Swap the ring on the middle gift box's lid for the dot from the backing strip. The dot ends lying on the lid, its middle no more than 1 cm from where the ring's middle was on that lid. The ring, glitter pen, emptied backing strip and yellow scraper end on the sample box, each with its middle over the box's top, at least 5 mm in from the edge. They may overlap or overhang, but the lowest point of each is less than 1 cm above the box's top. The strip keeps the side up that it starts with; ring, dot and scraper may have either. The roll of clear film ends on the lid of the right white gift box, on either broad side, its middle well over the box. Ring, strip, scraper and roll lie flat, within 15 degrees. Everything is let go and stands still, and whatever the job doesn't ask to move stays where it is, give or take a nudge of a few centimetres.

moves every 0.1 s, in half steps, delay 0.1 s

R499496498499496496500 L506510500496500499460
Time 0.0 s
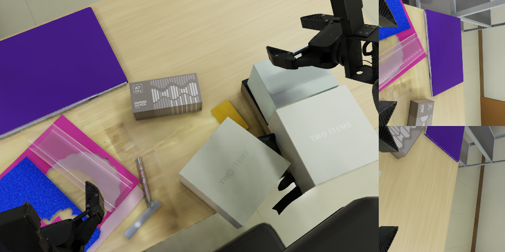C568 R551660369445556562574499567108e609653261 L440662284476557579595497531108e473653167

R495492495500492494500 L515518500492500498460
R485492485498482485500 L528530504487502496460
R479500477496474478500 L534540505481502495460e492518552
R479510477493470465500 L537540509481502493460e463508541
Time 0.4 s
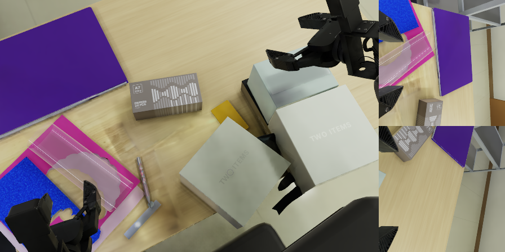C568 R549659366444563554566494575108e615647269 L445669284478565572595498531063e472655172

R480524476489468457500 L527542506481502495461
R480532476490468455500 L532550503479502494474
R479538477489470457500 L543554504475502493488
R479540477490472462500 L553568505469504491500e467502545
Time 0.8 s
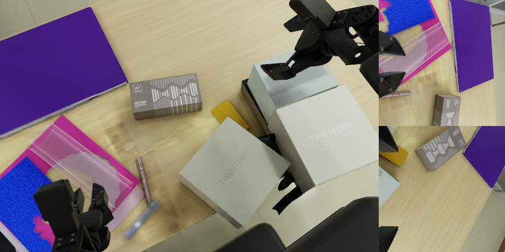C568 R546665361454580539548485587108e622636283 L451676284480575563595499531026e467656180

R483536481491474464500 L560578507465504490500e452496543
R483538479493472467500 L559576504467506491500
R485538481495472467500 L558570502469506491500
R480544476494462471500 L543554502474504495500e397460527
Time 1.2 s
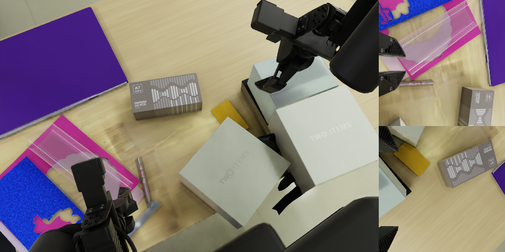C568 R542674356468591525525482595108e622623298 L463691284488588545596498529024e458655188

R476548474493454475500e489434547 L530546498480504498500e416462532
R482556474493452473500 L521528500488504499500
R482562474494450471500 L513518499492502500500
R484572477494450471500 L506508502e473484513
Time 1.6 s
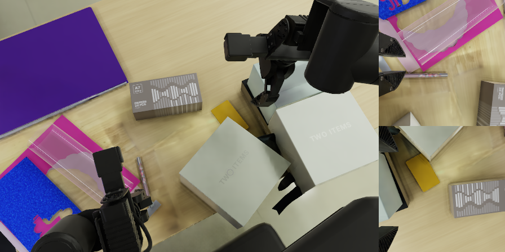C568 R537685350480597512490486599108e618612307 L468699284490594534596500528024e445649192

R483578479493454473500 L504502501e464478509
R488578484496462478500
R491576487497466480500
R497564489497474482500 Le476482506
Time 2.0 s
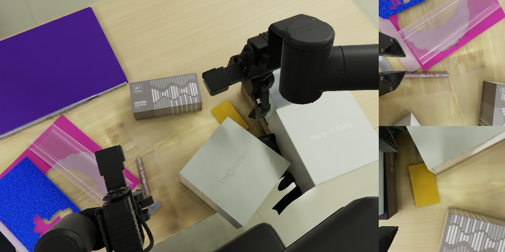C568 R534700346494600504459494591108e610611311 L469699284490594533596500528024e440647194

R496552491498480487500 Le467478507
R497534497498486491500
R499522498498492493500
R498510499
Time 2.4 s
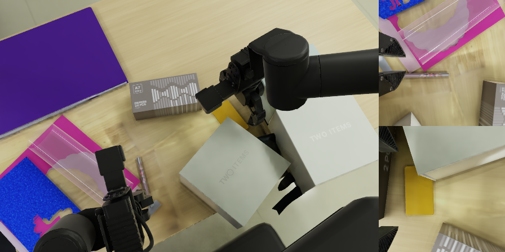C568 R533709345502600502447500585108e604613313 L469699284490594533596500527024e437644194

Le480484505
Le480486505
hold
hold
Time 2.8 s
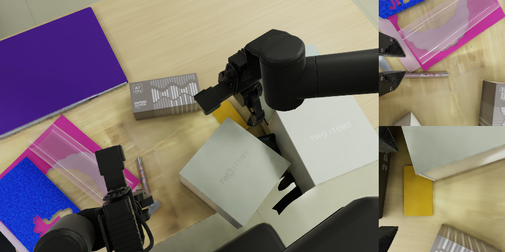C568 R533710345503600502447500585108e603614313 L469699284490594533596500528024e435643195

hold
R500512500 L505510505
R499524498500498500500 L505518510
R500548494 L512538522
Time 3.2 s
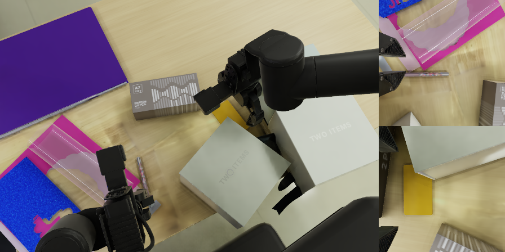C568 R533711345503600502446500584108e602614313 L469700285490594533596500528024e436643195

R498566491500498500500 L518552530e510506532
R501564490 L520556526e508506531
R503554490 L514554525
R504534495 L512546518
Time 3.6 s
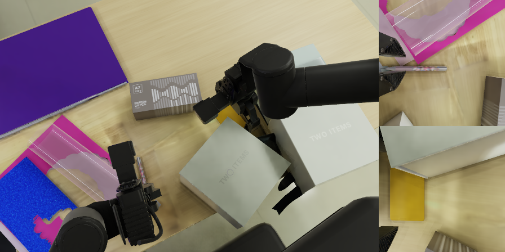C568 R532722344503600503445499584108e599619311 L472710290490594533596500528024e438645200

R504524495 L509538513
R501512496 L504526507
R501506496 L503516503
R501502496 L501508502
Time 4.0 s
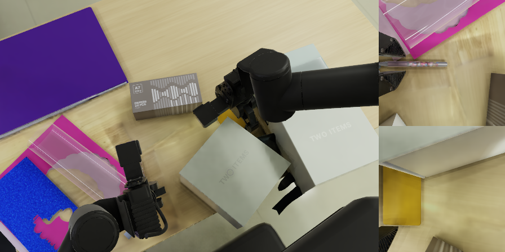C568 R532725344503600503445499584108e598621311 L474717292490594533596500528024e440647202

R501502496 L499504502
R501502496
R501502496
hold
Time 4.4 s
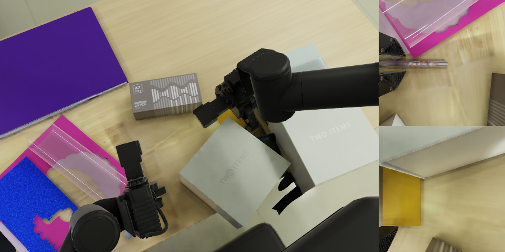C568 R532726344503600502445500584108e598621311 L474717293491594533596500528024e441647202

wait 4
R499504502496500499500
R499506502493500496500
R497506503493500496500
R495506503
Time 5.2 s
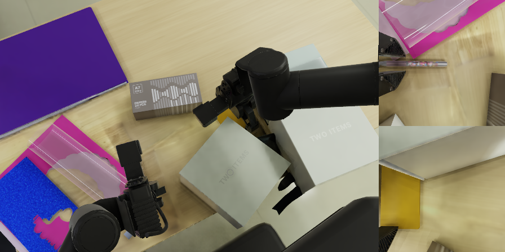C568 R533727343505600499445504584108e597621311 L474717293490594533596500528024e441647202

R501504496
R506502487
R507504491503500503500
R502504499509500505500
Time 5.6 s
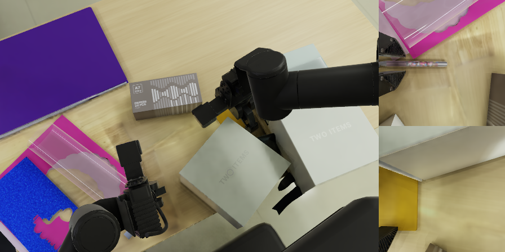C568 R533728342504600499445503584108e597621310 L474717293490594533596500528024e440647202

R502502499507500504487
R499500498501500502487
R500500500500500500489
R499500502500500500492
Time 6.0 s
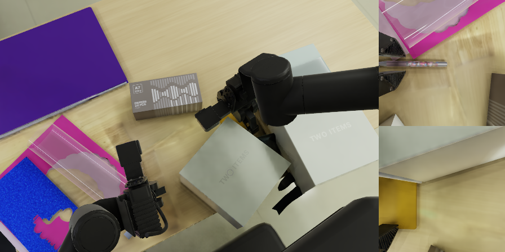C568 R533728342502600502445499584103e599621310 L474717293490594533596500528024e440647202

R500500500500500500492
R500500500500500500492
R507500506500492500490
R511500512500484500490
R520500518501482498490
R523498521501482498490
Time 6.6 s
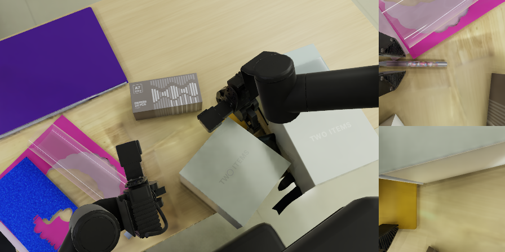C568 R534728343502600502439499579103e600621310 L474717293490594533596500528024e440647202

R517494513501490498490
R510488509
R499474504
R499460504
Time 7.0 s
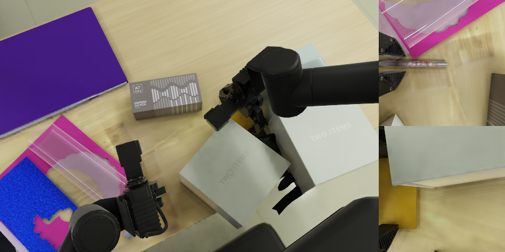C568 R536727345503600502434500576103e602619311 L474717293490594533596500528024e440647202

R498470506
R496486507
R499496504
R499496504
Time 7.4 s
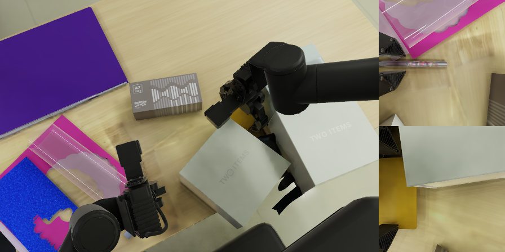C568 R536723345503600502434500575103e603617311 L474717293490594533596500528024e440647202

R499496504
R499496504
R499496504
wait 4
L501506498500502500500
L501510498
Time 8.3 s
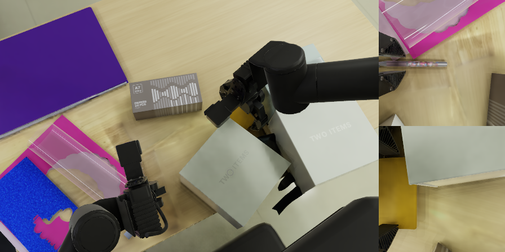C568 R536722345502600502434500575103e604617311 L474718293491594533596500528024e440647202

L501512496
L501512496
L503512497
L503510497
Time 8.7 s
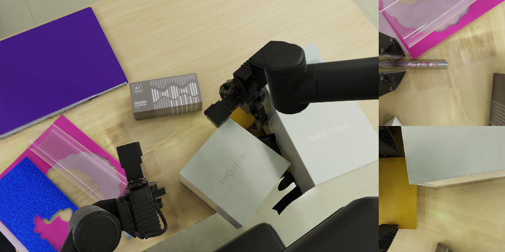C568 R536722345502600502434500575103e604617311 L473720293490594533596500527024e440647202

L502508499
L504508499
L504508499
L505510497
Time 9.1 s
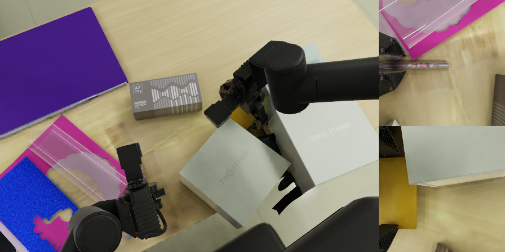C568 R536722345502600502434500575103e604617311 L473721293490594533596500527024e441647202

L500500500
L500500500
hold
hold
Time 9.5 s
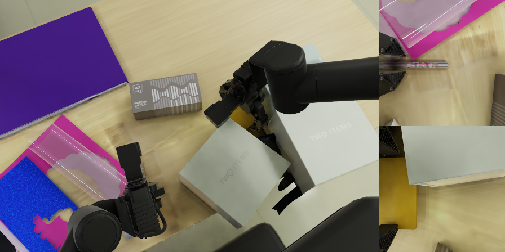C568 R536722345502600502434500575103e604617311 L473721293491594533596500527024e441647202

L502502501502500501482
L502500501502500501482
L503502497500500500486
L502504494
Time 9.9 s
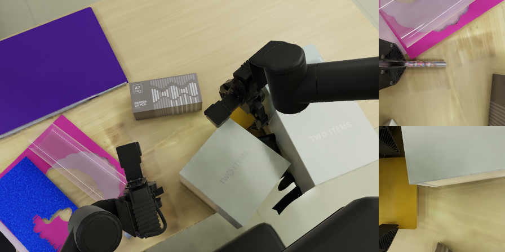C568 R536722345502600502434500575103e604617311 L473721294490593534596500527010e441647202

L501502496
L501502496
L501482496
L501462498
L498466508
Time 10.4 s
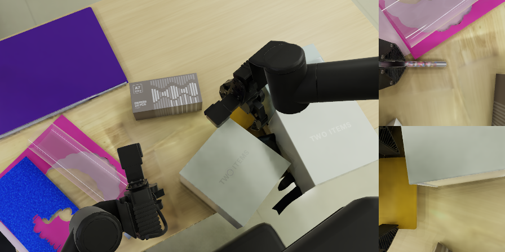C568 R536722345502600502434500575103e604617311 L474718292490594533596501527010e440647202

L497482512
L496492507
L496492507
L496494505
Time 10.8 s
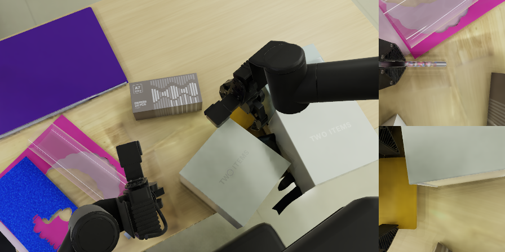C568 R536722345502600502434500575103e604617311 L473716293490594534596501527010e440646202

L499498504
hold
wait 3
R497490503
R494478507
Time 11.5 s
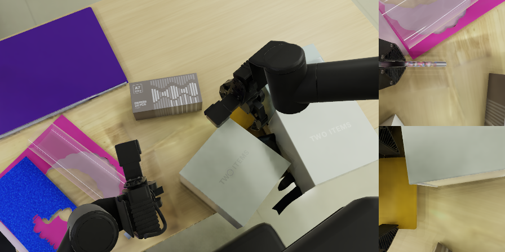C568 R536722345503600502434500575103e604616311 L473716293490594534596500527010e440646202

R485450516
R477428523
R468410531
R468404532
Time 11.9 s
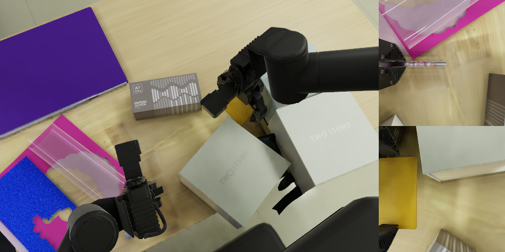C568 R533711348503600502434501575103e603613313 L473716293490594534596501527010e440646202

R464416531
R460430530
R456460523501512502490
R457482521501524502490
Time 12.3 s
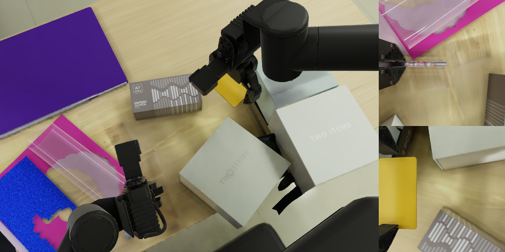C568 R527696354503600502436500577103e599608316 L473716293490594534596501527010e440646202

R449518512500538500490
R438540512498550499490
R439554501498548501490
R448556502498544499490
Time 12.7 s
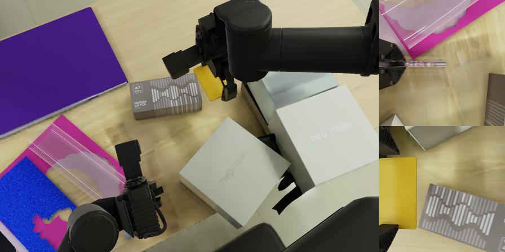C568 R515701358503600502465499594103e583613316 L473716293490594534596500527010e440646202

R459552499498534499490
R461544497498526499490e430534474
R470538502498514499490
R471538500
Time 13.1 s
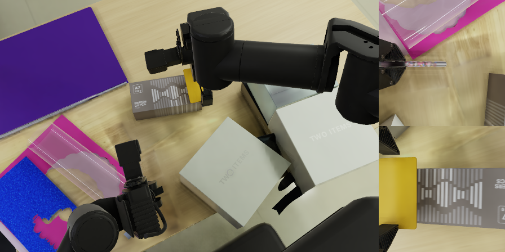C568 R508709359504600501483499599103e568619312 L473716293490594534596500527010e440646202

R480528503
R486518498
R494510498499500502514
R497506497499500502506
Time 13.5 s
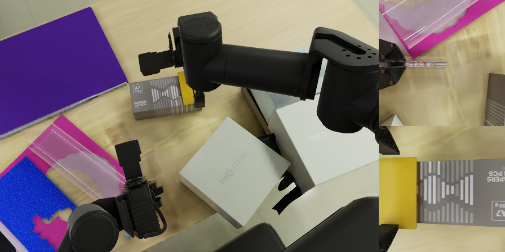C568 R505712360503600501483499599103e563620310 L473716293490594534596500527010e440646202

R499504496
R499504496
R499504496
R501504496
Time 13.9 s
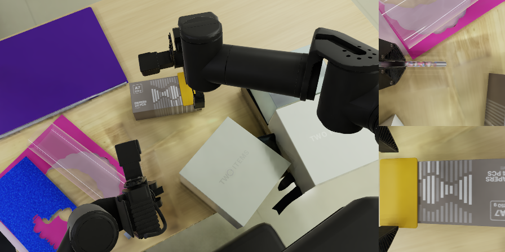C568 R505713360503600501483499599107e563620310 L473716293490594534596500527010e440646202

hold
hold
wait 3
R500490500 L500488500
R500478500 L500476500500502500490
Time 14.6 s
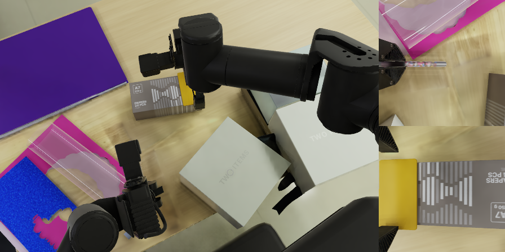C568 R505713359503600501484500599107e565620310 L473716293490594534596501527010e439646202

R502460499500500506500 L499448504500506500490
R507450498499500512500 L495428505500506500490
R512454493495504532460 L497422526502508501490
R512466489495506548460 L499426539502510501490
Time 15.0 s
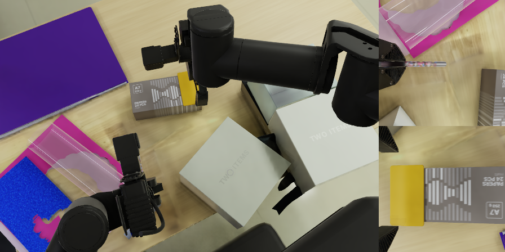C568 R505705359495600500484499599105e573620311 L474706293492594533597500523010e438644205

R525472486492508556460 L502444565502514501490
R525474478492508558460 L502464580502518501504e484462587
R531474480493508548460 L508490602502520501490e495456605
R533476478493508538467 L508506619501522502500
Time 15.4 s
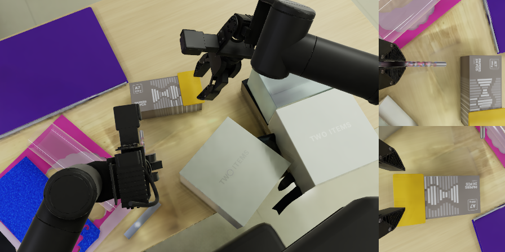C568 R508698356457590496489499599054e599626307 L475697307497594535599499512010e436639219

R531474480498508506481 L512514620499520502490
R535478481501510473493 L508512617499518502490
R514468481503506468500 L506512604499518502504
R509466484501502473500 L505510593501518504490
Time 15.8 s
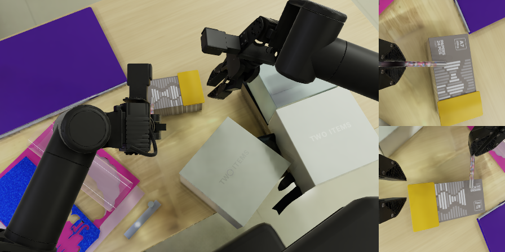C568 R516694352459591498497500600029e607626304 L479700330502594535600499497010e442630240

R508474488502502480500 L503512578501516504500
R506480493503502482500 L504514566499514502490
R502486492501500488500 L498518549499510502490
R499490498502500492500 L496518536499508504490
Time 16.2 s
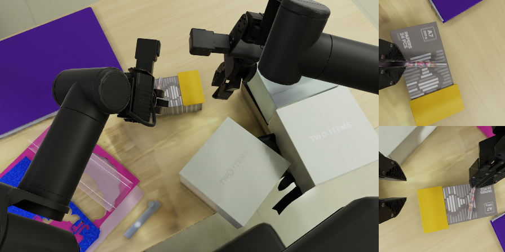C568 R518690349473596499499500600028e602622309 L480703345506593535599499486010e450621254

R498494499 L497518518499506502490
R495496496 L498514506499504502490
R496498499 L496510499499502502517
L498502499500502500517
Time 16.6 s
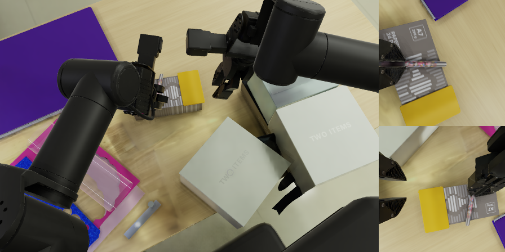C568 R518689349475597500500500600028e600620310 L480706349506594535598500482010e454618258

L498500499500500500515
L496500499500500500507
hold
hold
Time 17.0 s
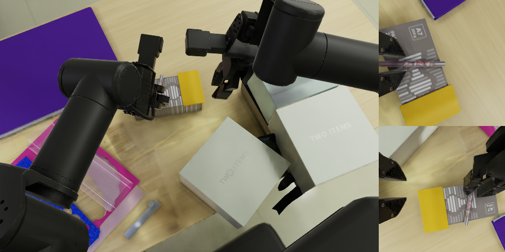C568 R518689349476597500499500600028e600620310 L480706349506593535598500482026e454618258

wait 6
R501500488499500502500 L500492492498496499500
R503500476499500504500 L501484484496492499500
R512502445498502508500 L500472463492486498500
R514502423499504510500 L499464446489480495500
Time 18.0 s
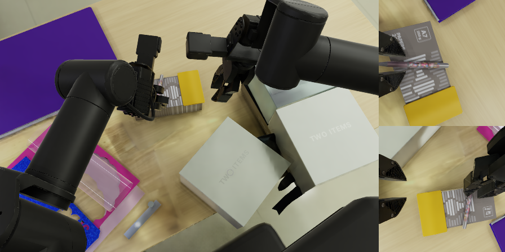C568 R518689346473596500499499600028e602622308 L480704346505594533599500486026e452619256

R515504413499504510500 L500472435488474492500
R514502415497504510500 L499486431486470492500
R514502429497504510500 L502504413480464490500e475544449
R511502441498502508500 L498514404476456489500e468544439
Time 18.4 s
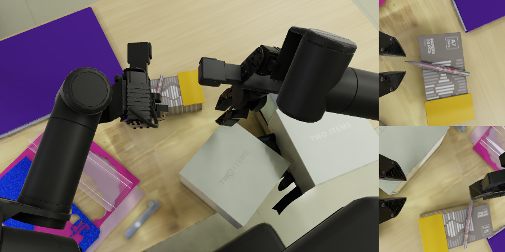C568 R520688330466594501502499600028e609629301 L479698332503597524600495506026e448627249

R511504455498502499500 L491528387473454492500
R510502463498502491500 L498536377472452490500
R510494478503504488500e496418565 L501538382474452488500
R512488474504504487500e486424565 L498536389474454490500
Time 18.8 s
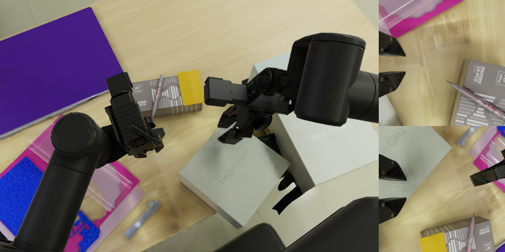C568 R521690321465594499501502600028e612628300 L478703310504600506591493541026e442636234

R514486465502504484500e475432557 L496536403477462493500e452494441
R514486458501504482500e467444551 L496538418480470496500
R515488456502504478500e454458543 L499538431487476496500
R511492453502504478500e447466539 L501540438488480497500
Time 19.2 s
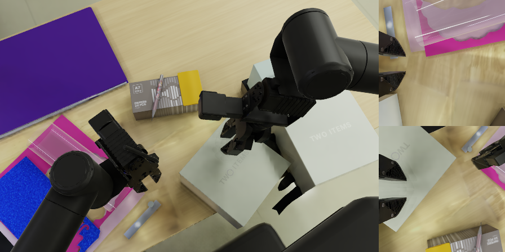C568 R523690314474597500503501600028e608618308 L477710293509599493576497565026e435637222

R512500445501502473500e441462539 L499534452490484497500e478490475
R515508442500502471500 L500530465493488496500e474482488
R513514454501500475500 L493518479496494501500
R510518463500500479500 L498512487
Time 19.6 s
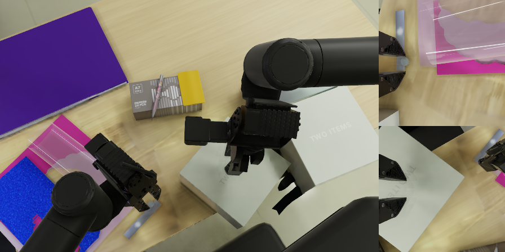C568 R525690302491600500506500600028e598612315 L477717284513599489569500573026e432636217

R507514475500500485500e466474515 L502506494
R504512485500500492500e475474514 L499504496e482476512
R503504497 Le482476513
L491498502
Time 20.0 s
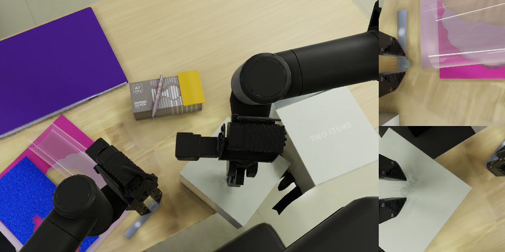C568 R526693297499600500506500600028e592608317 L477718282513598488568500573026e430635217

hold
hold
hold
hold
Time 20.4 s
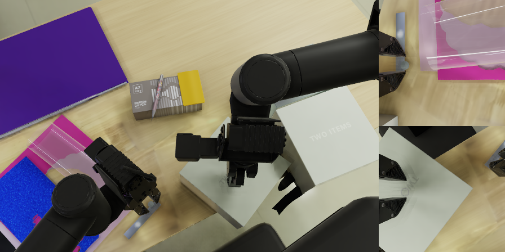C568 R526693297500600500506500600028e592608318 L477718282512598488569500573026e429634218

R498504501
R496510501
R498512499
R499512498
R498512499e493490504
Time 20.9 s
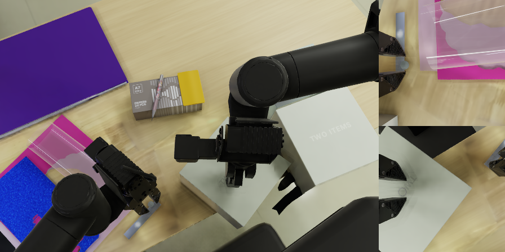C568 R525694297500600500506500600028e591608318 L477718282512599488569500573026e429633218

R500510500e492484506
R501506504
R502506501
R500506500
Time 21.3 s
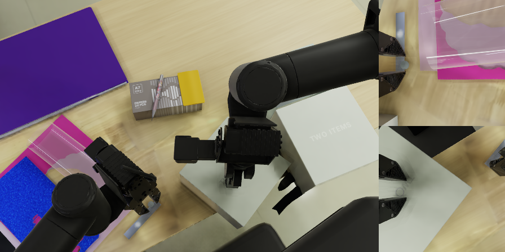C568 R525696297500600500506500600028e590607318 L477718282512599488569500573026e429633218

R501508498
R500500500
hold
hold
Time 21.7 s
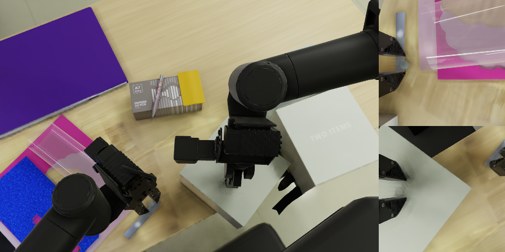C568 R525696297500600500506500600028e590607318 L477718282512599488569500573026e429633218

hold
R500500500500500500481
R500500500500500500481
R502500501500500500485
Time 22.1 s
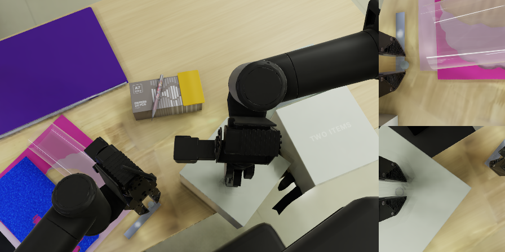C568 R525696297500600500506500600020e590607318 L477718282512599488569500573026e429633218

R502502501500500500494
hold
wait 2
R501480502500500500506
R501460502
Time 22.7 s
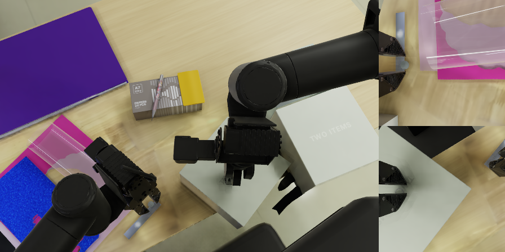C568 R525695297500600499506501600014e590607318 L477718282512599488569500573026e429633218

R501470504
R500490506
hold
hold
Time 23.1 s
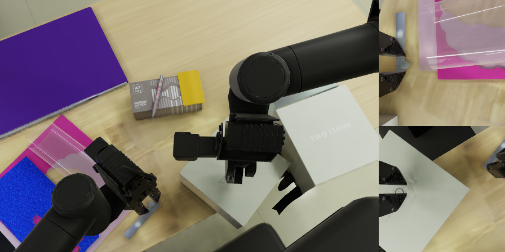C568 R525691297499600499506501600014e590604319 L477718282512599488569500573026e429633218

hold
L501504502500498500500
L501510504
L503512503
L504512501e492484514
L504512501e489480516
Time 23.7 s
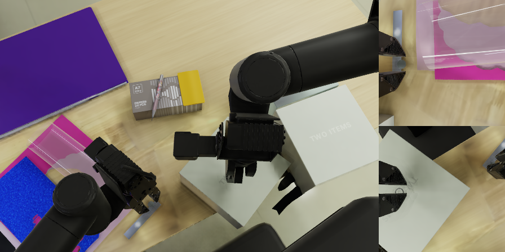C568 R525691297500600500506500600014e591604319 L477719283513598488568500574026e430633218

L494508500
L494508498
L498508499
L498508499
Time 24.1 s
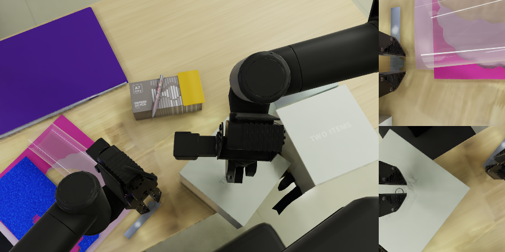C568 R525691297500600500506500600014e591604319 L477721283513598488568500574026e428631221

L502508501e492486512
L504508499e492484514
L500500500500500500500
hold
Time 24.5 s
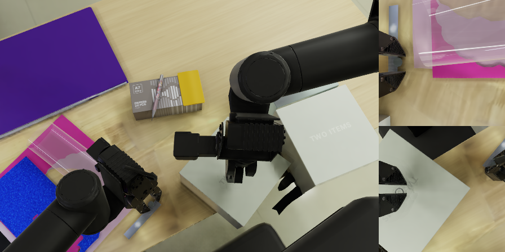C568 R525691297500600500506500600014e591604319 L477722284513598488568500574027e428629222

hold
hold
L500500500500502500483
L500500500500502500483
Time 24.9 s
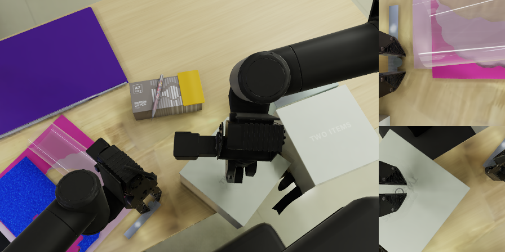C568 R525691297500600500506500600014e591604319 L477722284513598488567500574025e428629222

L500502500500500500486
L502502501500500500494
hold
hold
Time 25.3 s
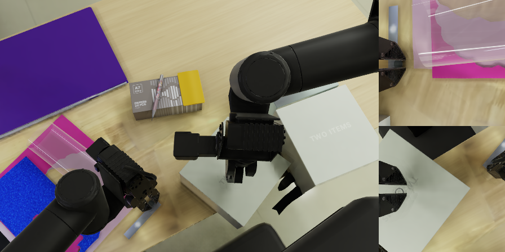C568 R525691297500600500506500600014e591604319 L477722284513598488568500574014e427629222

hold
L502482499500500500506
L502462499
L499468502
L498486508
L499496502
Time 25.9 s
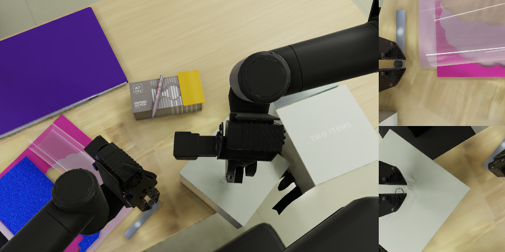C568 R525691297500600500506500600014e591604319 L477717283513598488568500574014e426628222

L499496502
L499496502
L499498502
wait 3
R493498509
R488494520500498500500
R470490548502496501500
R457490569502494501500
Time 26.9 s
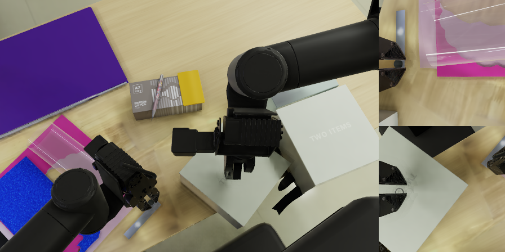C568 R524690301500600499505501600014e589603319 L477717284513598488568500574014e426628222

R450492579502492501500e450476509
R449496575500492500500e448478506
R454496572502492501500
R457500563500492500500
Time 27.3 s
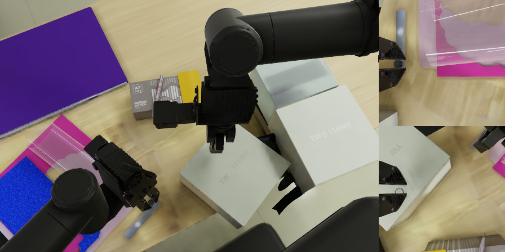C568 R515690316500600500499500600014e580600320 L477717284513598488568500574014e426628222

R456504558498494501500
R455504562499492502500e459454505
R450508579502490501500e447434504
R451512600505488497500
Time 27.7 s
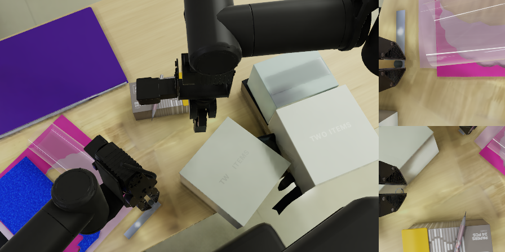C568 R505691329498600498493502600014e572597320 L477717284513598488568500574014e426628222

R454526597505490497500
R458540588503490497500
R468550568501494496500
R476552556502496499500
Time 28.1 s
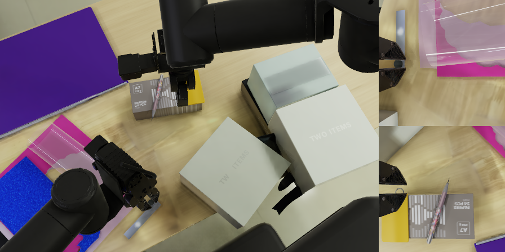C568 R494697349499600500486500599014e557593317 L477717284513598488568500574014e426628222

R484552533
R490548522501498498500
R493534510
R496524505e489530487
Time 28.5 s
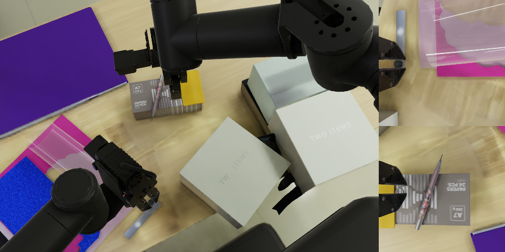C568 R491704355499600500484499599014e550597314 L477717284513598488568500574014e426628222

R499514502498498499514e498522493
R496510491496500501508
R497504495500500500506
R497504495
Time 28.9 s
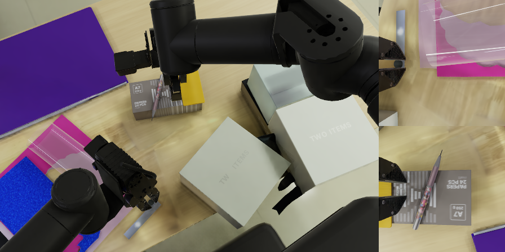C568 R492706356500600500484500599022e549601312 L477717284513598488568500574014e426628222

R498504493
R498504493
R499502498
hold
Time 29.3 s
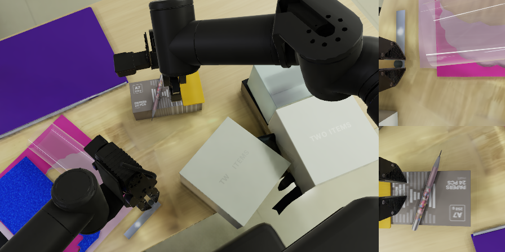C568 R491706355500600500484500599022e549601313 L477717284513598488568500574014e426628222

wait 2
R502488501499502504500 L502488501
R502476501500506508500 L506476502502502501500
R529452515502512515500 L515444506502506501500
R552438521501514519500 L521422506504510501500e482464518
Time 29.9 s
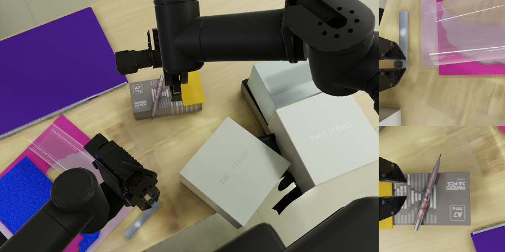C568 R493703354494600500487499599022e559598316 L478712283512599488569501572014e425626223

R590428534500516521500 L541400518506514502500e486456534
R608426537502514521500 L553392517505518504500
R625428544503516520500e676480504 L585408524512536503500
R623430541501516519500e665486485 L598428530517550505500
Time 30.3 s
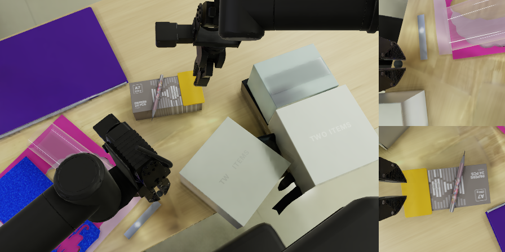C568 R510691360482598502497497600022e584592321 L486694286509599490577499564014e425620229

R624434538500516521500 L610456529519556507500e546468592
R626434538500514521500 L616476531519556507500e559462598
R628432541501514519500 L597494526516552509500
R627432544503516518500 L579504522512546508500
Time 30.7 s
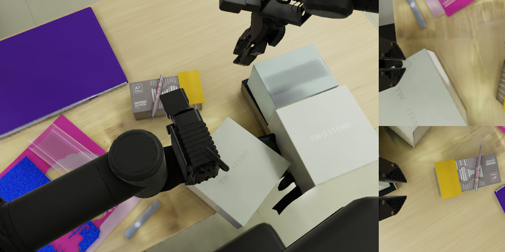C568 R538677369467594504508499600022e616588314 L511686293502600502596497526014e436615247

R621434541503516518500 L568520517509532505500
R616438539501514517500 L564528516507522504500e554474551
R598446534502512515500 L547536509503516503500e544470542
R589454532502512513500 L528534510503514505500
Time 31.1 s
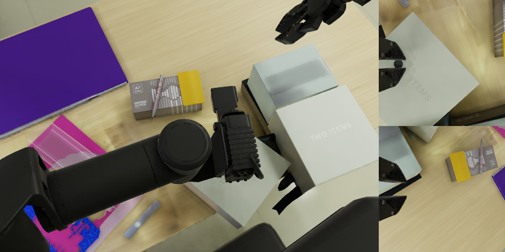C568 R558666375458590507516500599022e632585304 L522690296501600507600498509014e445613256

R566464523502510509500 L513528504501508502500
R555472520502508507500 L513518499
R534478514502504507500 L505510497e507484510
R530484513 L505506495e505478512
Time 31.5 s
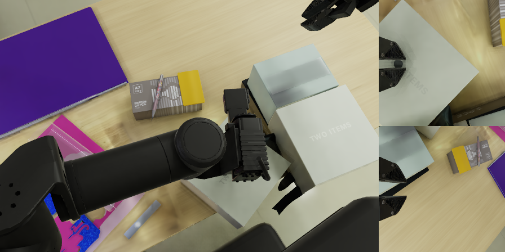C568 R571660379452587511522500597022e639584298 L526694298501600508600499505014e450610259

R515490506
R507492504 L501502496
R501496502 L501502496
R501496502 L501500496
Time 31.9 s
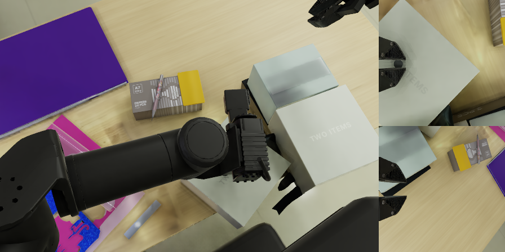C568 R572659379451587511523500597022e640584296 L525694298500600509600499504014e450608260

R501496502
R501496502
hold
hold
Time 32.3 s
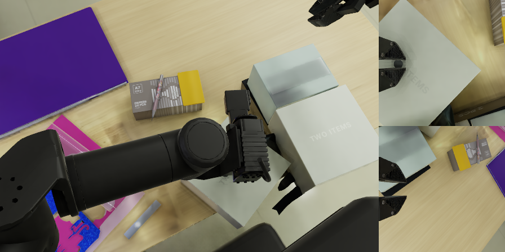C568 R572658380451587511523500597022e640584296 L526694298500600508600499504014e450608260

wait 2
L500500500500500500516
L500502500500500500516
L500502500500500500513
L500500500502500501506
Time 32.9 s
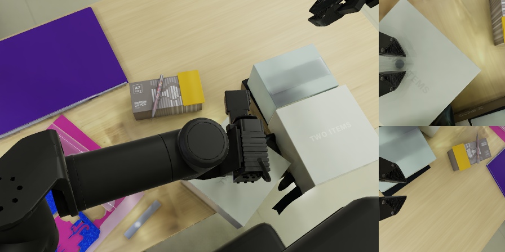C568 R573658380451587512523500597022e640584296 L526694297500600508600499504027e450608260

hold
hold
hold
hold
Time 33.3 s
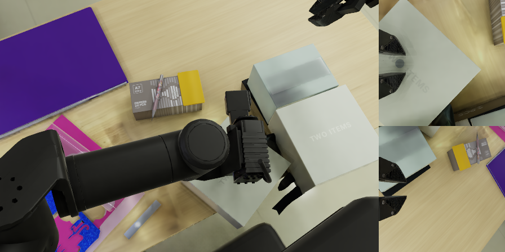C568 R573658380451587512523500597022e640584296 L526694297500600509600499504030e449608260

L492492498500504500500
L485484494502508501500
L458470486504514499500
L438462478507520496500
L412478473514536496500
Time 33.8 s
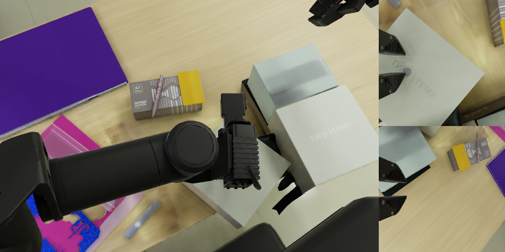C568 R573658380451587512523500597022e640584296 L520691295501599510600499496030e443605257

L400496465519550493500
L388518456518552495500
L386526455518548497500
L402538456514544496500
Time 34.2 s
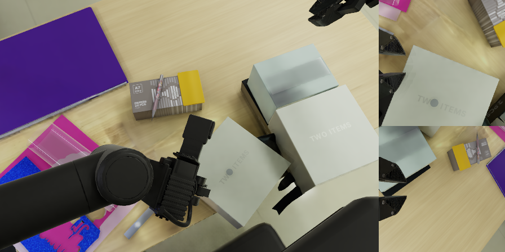C568 R573658380451587512523500597022e640584296 L497693287513597522591498458030e423599240

L415544461512540495500e445512401
L429558465509530496500e462524414
L440568468507520498500
L456570471502514499500
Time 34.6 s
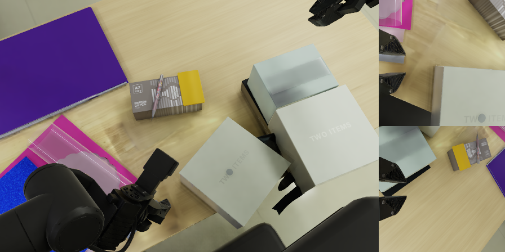C568 R573658380451587512523500597022e640584296 L481704281521594527578500438030e414601224

L469566477501512498500
L479554486501508498500
L483546487501506498500e500522479
L490530493e501518484
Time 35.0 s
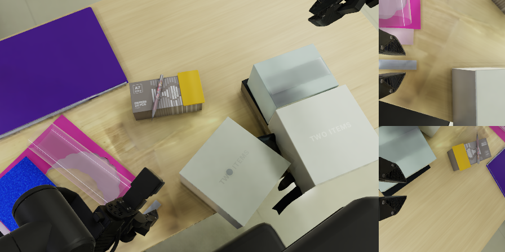C568 R573658380451587512523500597022e640584296 L476714278523594526574500433030e413604219

L495518495
L501506502
hold
hold
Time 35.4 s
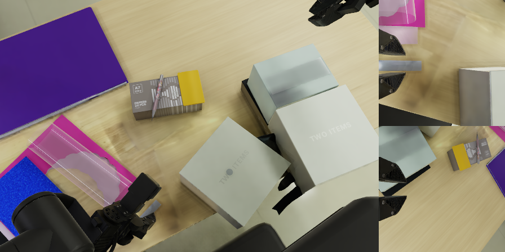C568 R573658380451587512523500597022e640584296 L475718277524594526574500432030e413606217

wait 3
L504504501502502501500
L506508502
L506512500
L504512499
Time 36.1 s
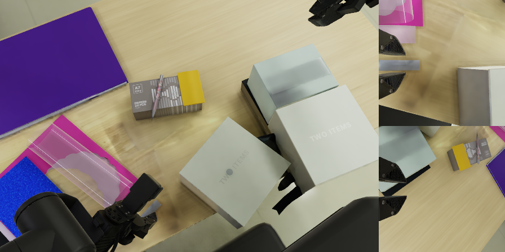C568 R573658380451587512523500597022e640584296 L476719278524593527573501432030e413607217

L502512499
L501512498
L501510498
L501508498
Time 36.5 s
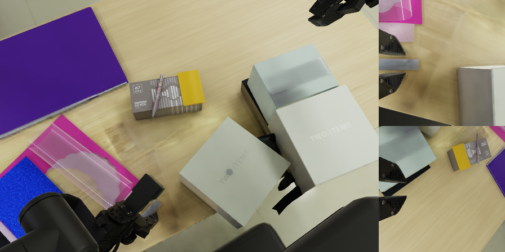C568 R573658380451587512523500597023e640584296 L476721278524593527573501432030e414608218

L501508498
L501508498
L499510498
L500500500
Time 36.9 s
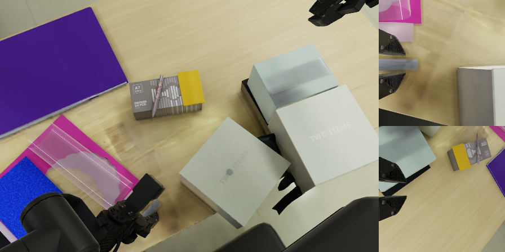C568 R573658380451587512523500597023e640584296 L477721279524593527573501432031e414609218

L500500500500500500500
hold
hold
L499502498500500500481
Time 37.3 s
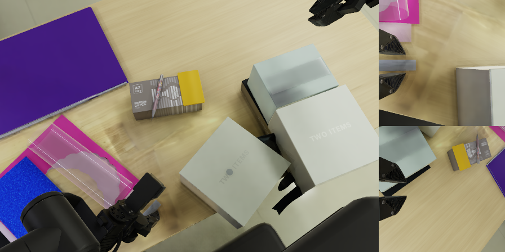C568 R573658380451587512523500597023e640584296 L477721279524593527573501431031e414609219

L499502498500500500481
L497502497500500500486
L494502498499500502495
L497502497499500502495
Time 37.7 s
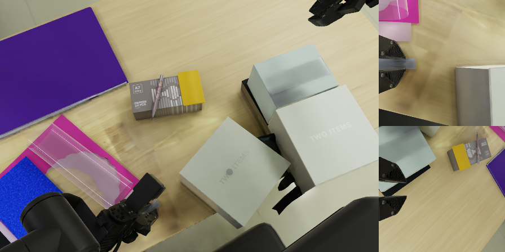C568 R573658380451587512523500597023e640584296 L477721279525593527573501431017e414609218

L497502497499500502495
L499502498500500500505
L499482498
L499462498
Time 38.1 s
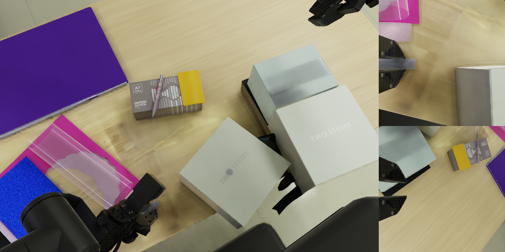C568 R573658380451587512523500597023e640584296 L477721279524593527573501431017e414608218

L502466507
L503482511
L503494505
L503494505
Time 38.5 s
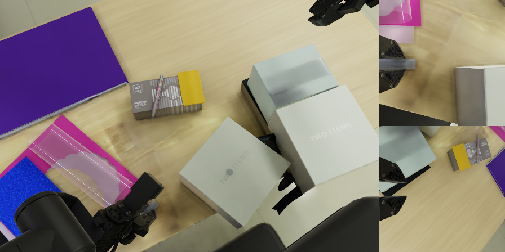C568 R573658380451587512523500597023e640584296 L476717278524593527573501431017e413606217

L503494505
L503494505
L503496503
L503498503
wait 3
L500490506
L499480512500498500500
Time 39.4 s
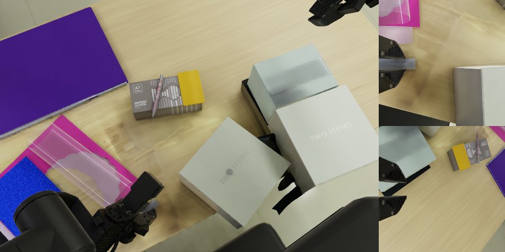C568 R573658380451587512523500597023e640584296 L477716279525593527573501432017e413606218

L497456532500496500500
L496440549500494500500
L494424586504490501500
L488422607503486503500
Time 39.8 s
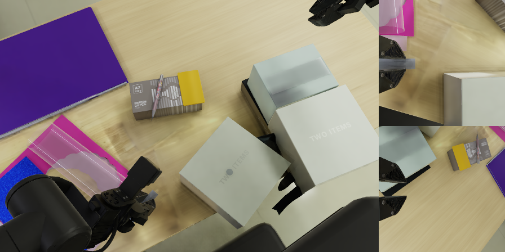C568 R573658380451587512523500597023e640584296 L476707285524593527576499435017e413602221

L485436631503482503500
L485454639504480501500e537506573
L485470639502480501500e547516576
L490478637500480500500
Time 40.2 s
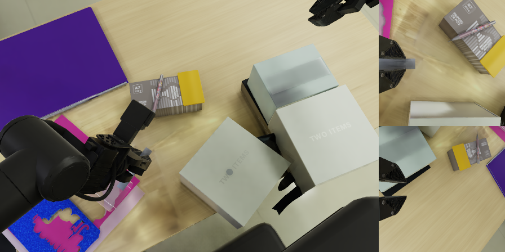C568 R573658380451587512523500597023e640584296 L474696310519593531583501445017e419600234

L489488632500480500500
L486494629500480500500
L485514610499482502500
L487526596501484502500e579522560
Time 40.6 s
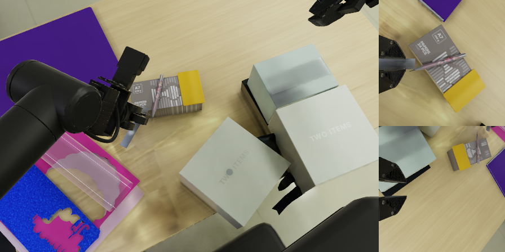C568 R573658380451587512523500597023e640584296 L472694339515593533591500458017e434601251

L490542570499488502500e572530546
L496550551498492499500
L498546537500494500500
L493542525
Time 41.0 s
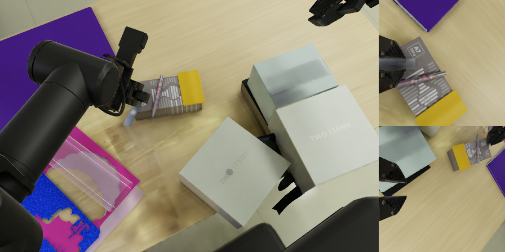C568 R573658380451587512523500597023e640584296 L471702352513593535593501463017e447605260

L496530513498496501500
L498520508
L497510503500500500514
L496508499500500500513
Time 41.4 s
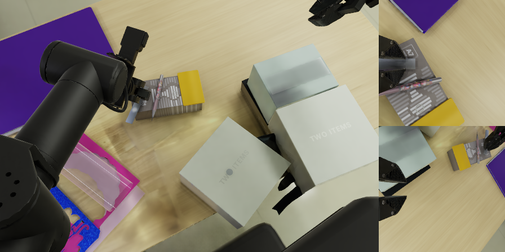C568 R573658380451587512523500597023e640584296 L470705354512593535594501465018e453607262

L497506497499500502511
L497504495
L499504496
L499504498
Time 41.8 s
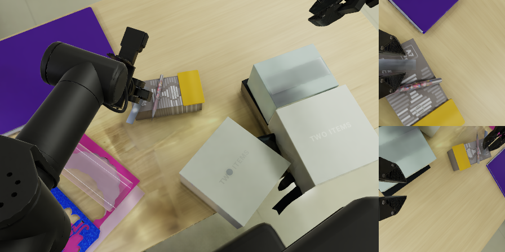C568 R573658380451587512523500597023e640584296 L470706354512593535594501465030e453607262

L497504497
hold
hold
hold
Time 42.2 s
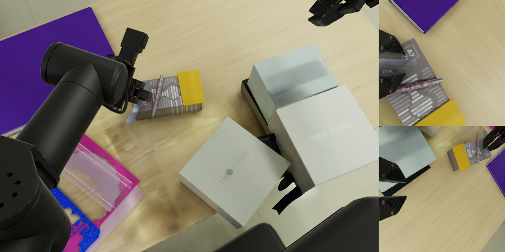C568 R573658380451587512523500597023e640584296 L470706354512593535594501465030e452607262

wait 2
L496492491500494500500
L495486482502488501500
L490474462506480500500
L489468443509474498500
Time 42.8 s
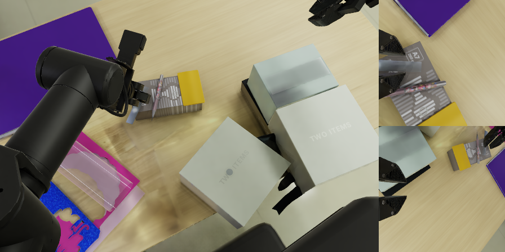C568 R573658380451587512523500597023e640584296 L468705351508593536596503471030e447608259

L486476434511466499540
L490484433513462499540
L490496418515452500540
L484502410516444501540
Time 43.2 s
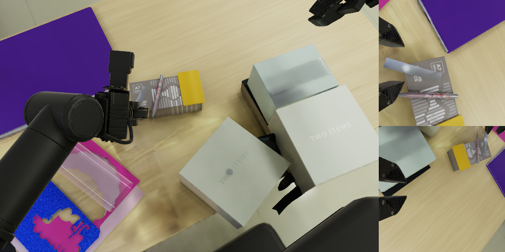C568 R573658380451587512523500597023e640584296 L463700338494589545600507498063e433617242

L484512396516444501539e483586377
L483516391516444501528e499580379
L485520394515444498514
L486518402515446500505
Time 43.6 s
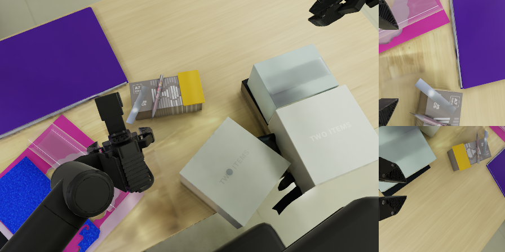C568 R573658380451587512523500597023e640584296 L458701319471582549591508540105e429632220

L488516420513452499500
L491516429511458499500
L486516434510466501500
L488520432508472500500
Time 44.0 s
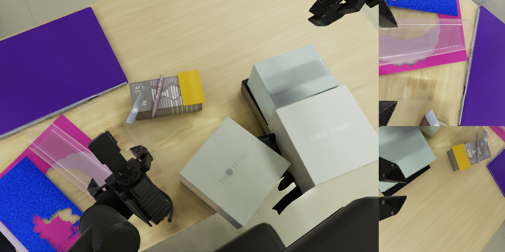C568 R573658380451587512523500597023e640584296 L454703303454577545573503569108e433640206

L487520442506476502500e526524451
L492518456504480501500e527524462
L497512474502486499500
L498508485502490499500
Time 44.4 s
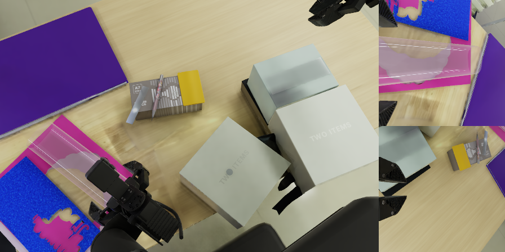C568 R573658380451587512523500597023e640584296 L452706293447575540561501579108e437645198

L497502495
hold
hold
L497498503
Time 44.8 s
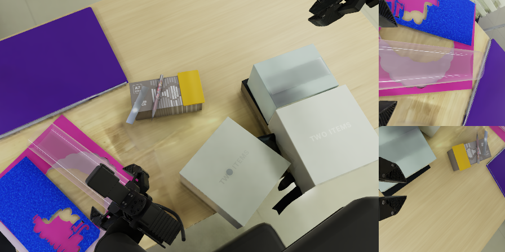C568 R573658380451587512523500597023e640584296 L451707292446575539558500581108e438645197

L497498503
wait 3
L501514502500502500500
L501528504500504500500
L501544498
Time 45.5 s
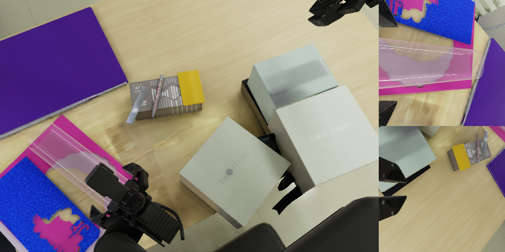C568 R573658380451587512523500597023e640584296 L451709293446574540559499581108e439646197

L501552496
L504542495e526516489
L504528495e523514486
L502514494498500499468
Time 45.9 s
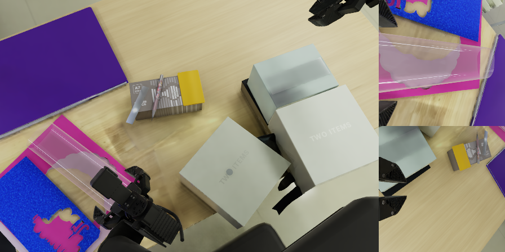C568 R573658380451587512523500597023e640584296 L451716293446574540560500580108e442648196

L499506496500500500468
L500500500500500500472
L501500498500500500486
hold
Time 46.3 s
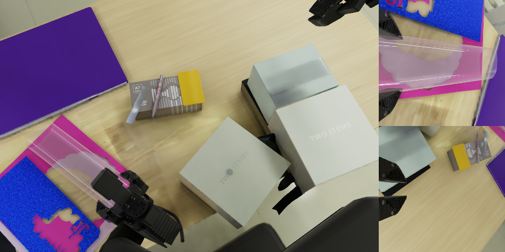C568 R573658380451587512523500597023e640584296 L451717293446574540560500580078e443649196

hold
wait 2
L501492498
L501484498
L499470502
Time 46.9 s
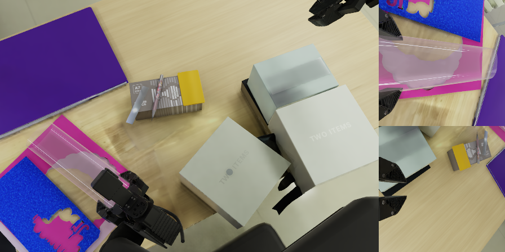C568 R573658380451587512523500597023e640584296 L452716292447574540560500580077e443648195

L497460503
L496470505e502500494
L496488505e506504493
hold
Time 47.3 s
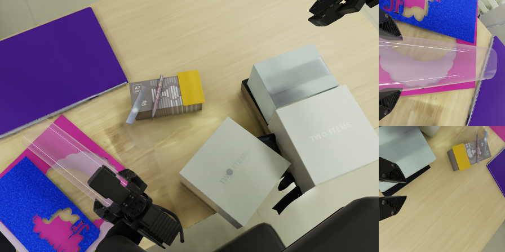C568 R573658380451587512523500597023e640584296 L451711292446574540560500580077e442648195

hold
hold
L510490503500504500500
L515480504500508500500
L534456505500518500500
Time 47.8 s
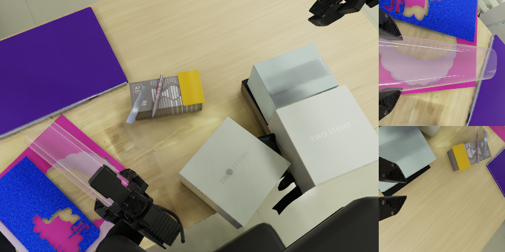C568 R573658380451587512523500597023e640584296 L453710292447574541561500579077e442648194

L548438507500526500500
L573420513502538501500e488492497
L591410516502546501500e493494504
L601420516501554498500
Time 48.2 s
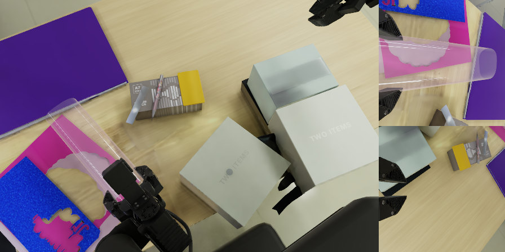C568 R573658380451587512523500597023e640584296 L465698294458575551577500563077e439645195

L600428520502560501500
L605440519503562503500
L612448517502562501500e494494544
L615452518502564501500e503496555
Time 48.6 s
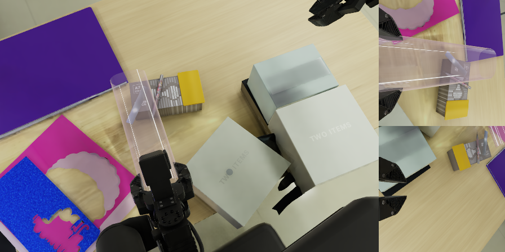C568 R573658380451587512523500597023e640584296 L490685297487575564598500519077e435642202

L614448522504562499500
L614448522504562501500
L615452520502562501500
L612452522502562501500
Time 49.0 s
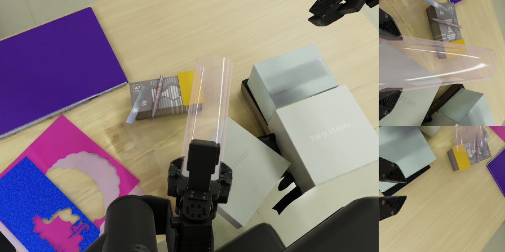C568 R573658380451587512523500597023e640584296 L512676299514575565598499479077e436641215

L610452521503562503500
L606464522503560503500e536470600
L600478520502556501500e539468590
L588496519502548501500
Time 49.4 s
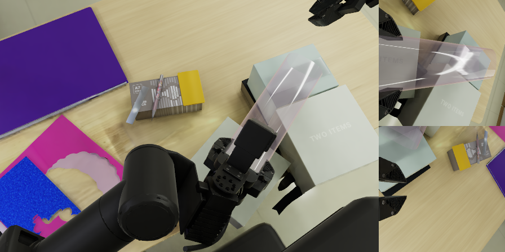C568 R573658380451587512523500597023e640584296 L538669302544574550576498435077e442634236

L581510517503546503500
L572524510501540502500
L560530509501532502500
L546532505499524502500
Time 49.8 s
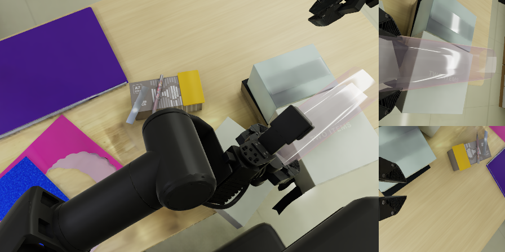C568 R573658380451587512523500597023e640584296 L552671305556574538556500417077e448629247

L536530504499520502500
L522522504501512502500e506476523
L512514503501508502500
L504506501499504502530
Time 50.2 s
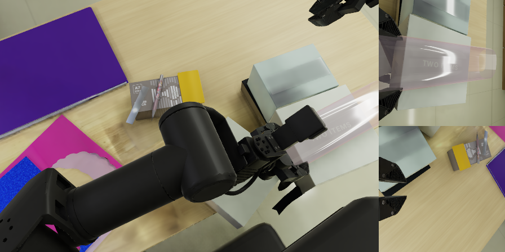C568 R573658380451587512523500597023e640584296 L559676305560574530546500411077e450625251

L499502502499500502530
L499500502500500500524
L499500502500500500510
hold
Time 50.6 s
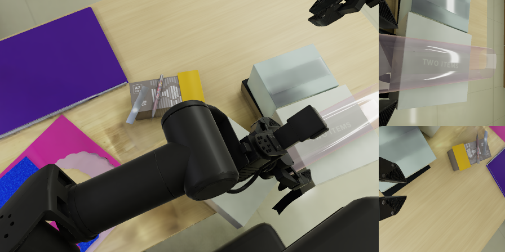C568 R573658380451587512523500597023e640584296 L560677305560574529545499411107e450624252

L498502501
L499500502
hold
hold
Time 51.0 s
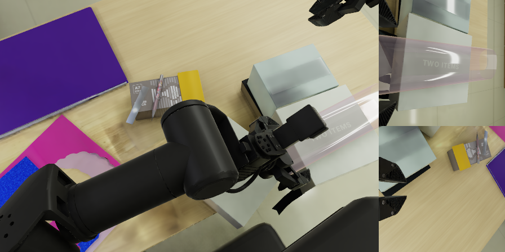C568 R573658380451587512523500597023e640584296 L559677305560575530545500411108e450624253

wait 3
L497488497
L493476496
L482446497
L473424494
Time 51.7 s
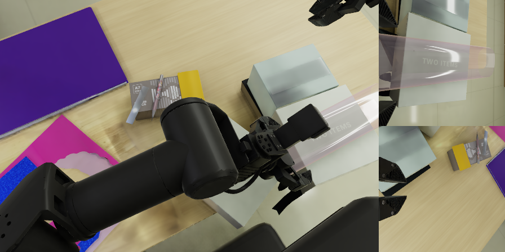C568 R573658380451587512523500597023e640584296 L558674304560575529544499410108e449622253

L459418490
L450428486
L450446486
L460454488e455460489
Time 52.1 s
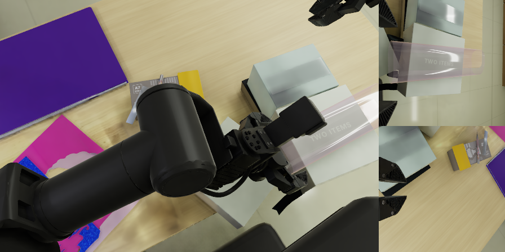C568 R573658380451587512523500597023e640584296 L551660300560575529544499410108e444618252

L473470492e464462494
L479482500
L490494499
L494498500
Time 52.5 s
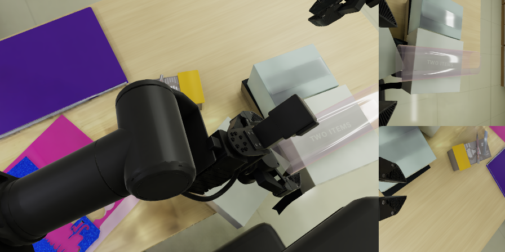C568 R573658380451587512523500597023e640584296 L546655298560575529545499411108e438613251

hold
hold
hold
hold
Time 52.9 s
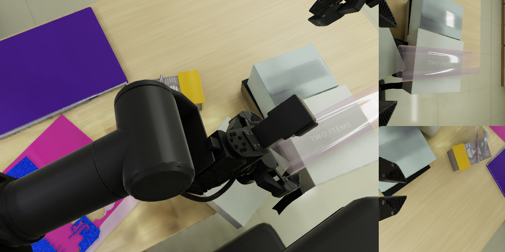C568 R573658380451587512523500597023e640584296 L546654298560575529545499411108e438612251

hold
hold
hold
hold
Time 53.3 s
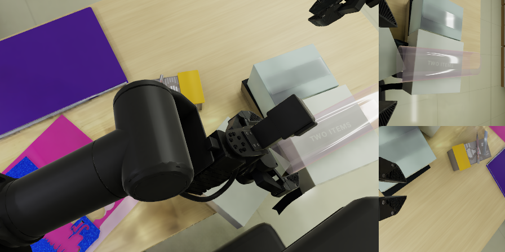C568 R573658380451587512523500597023e640584296 L546654298560575530545500411108e438612251

hold
hold
hold
hold
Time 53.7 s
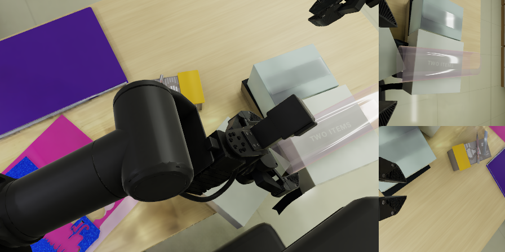C568 R573658380451587512523500597023e640584296 L546654298560575530545500411108e438612251

hold
hold
hold
hold
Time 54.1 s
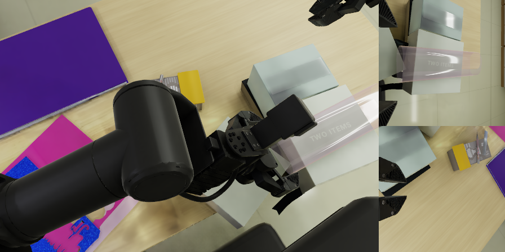C568 R573658380451587512523500597023e640584296 L546654298560575530545500411108e438612251

done
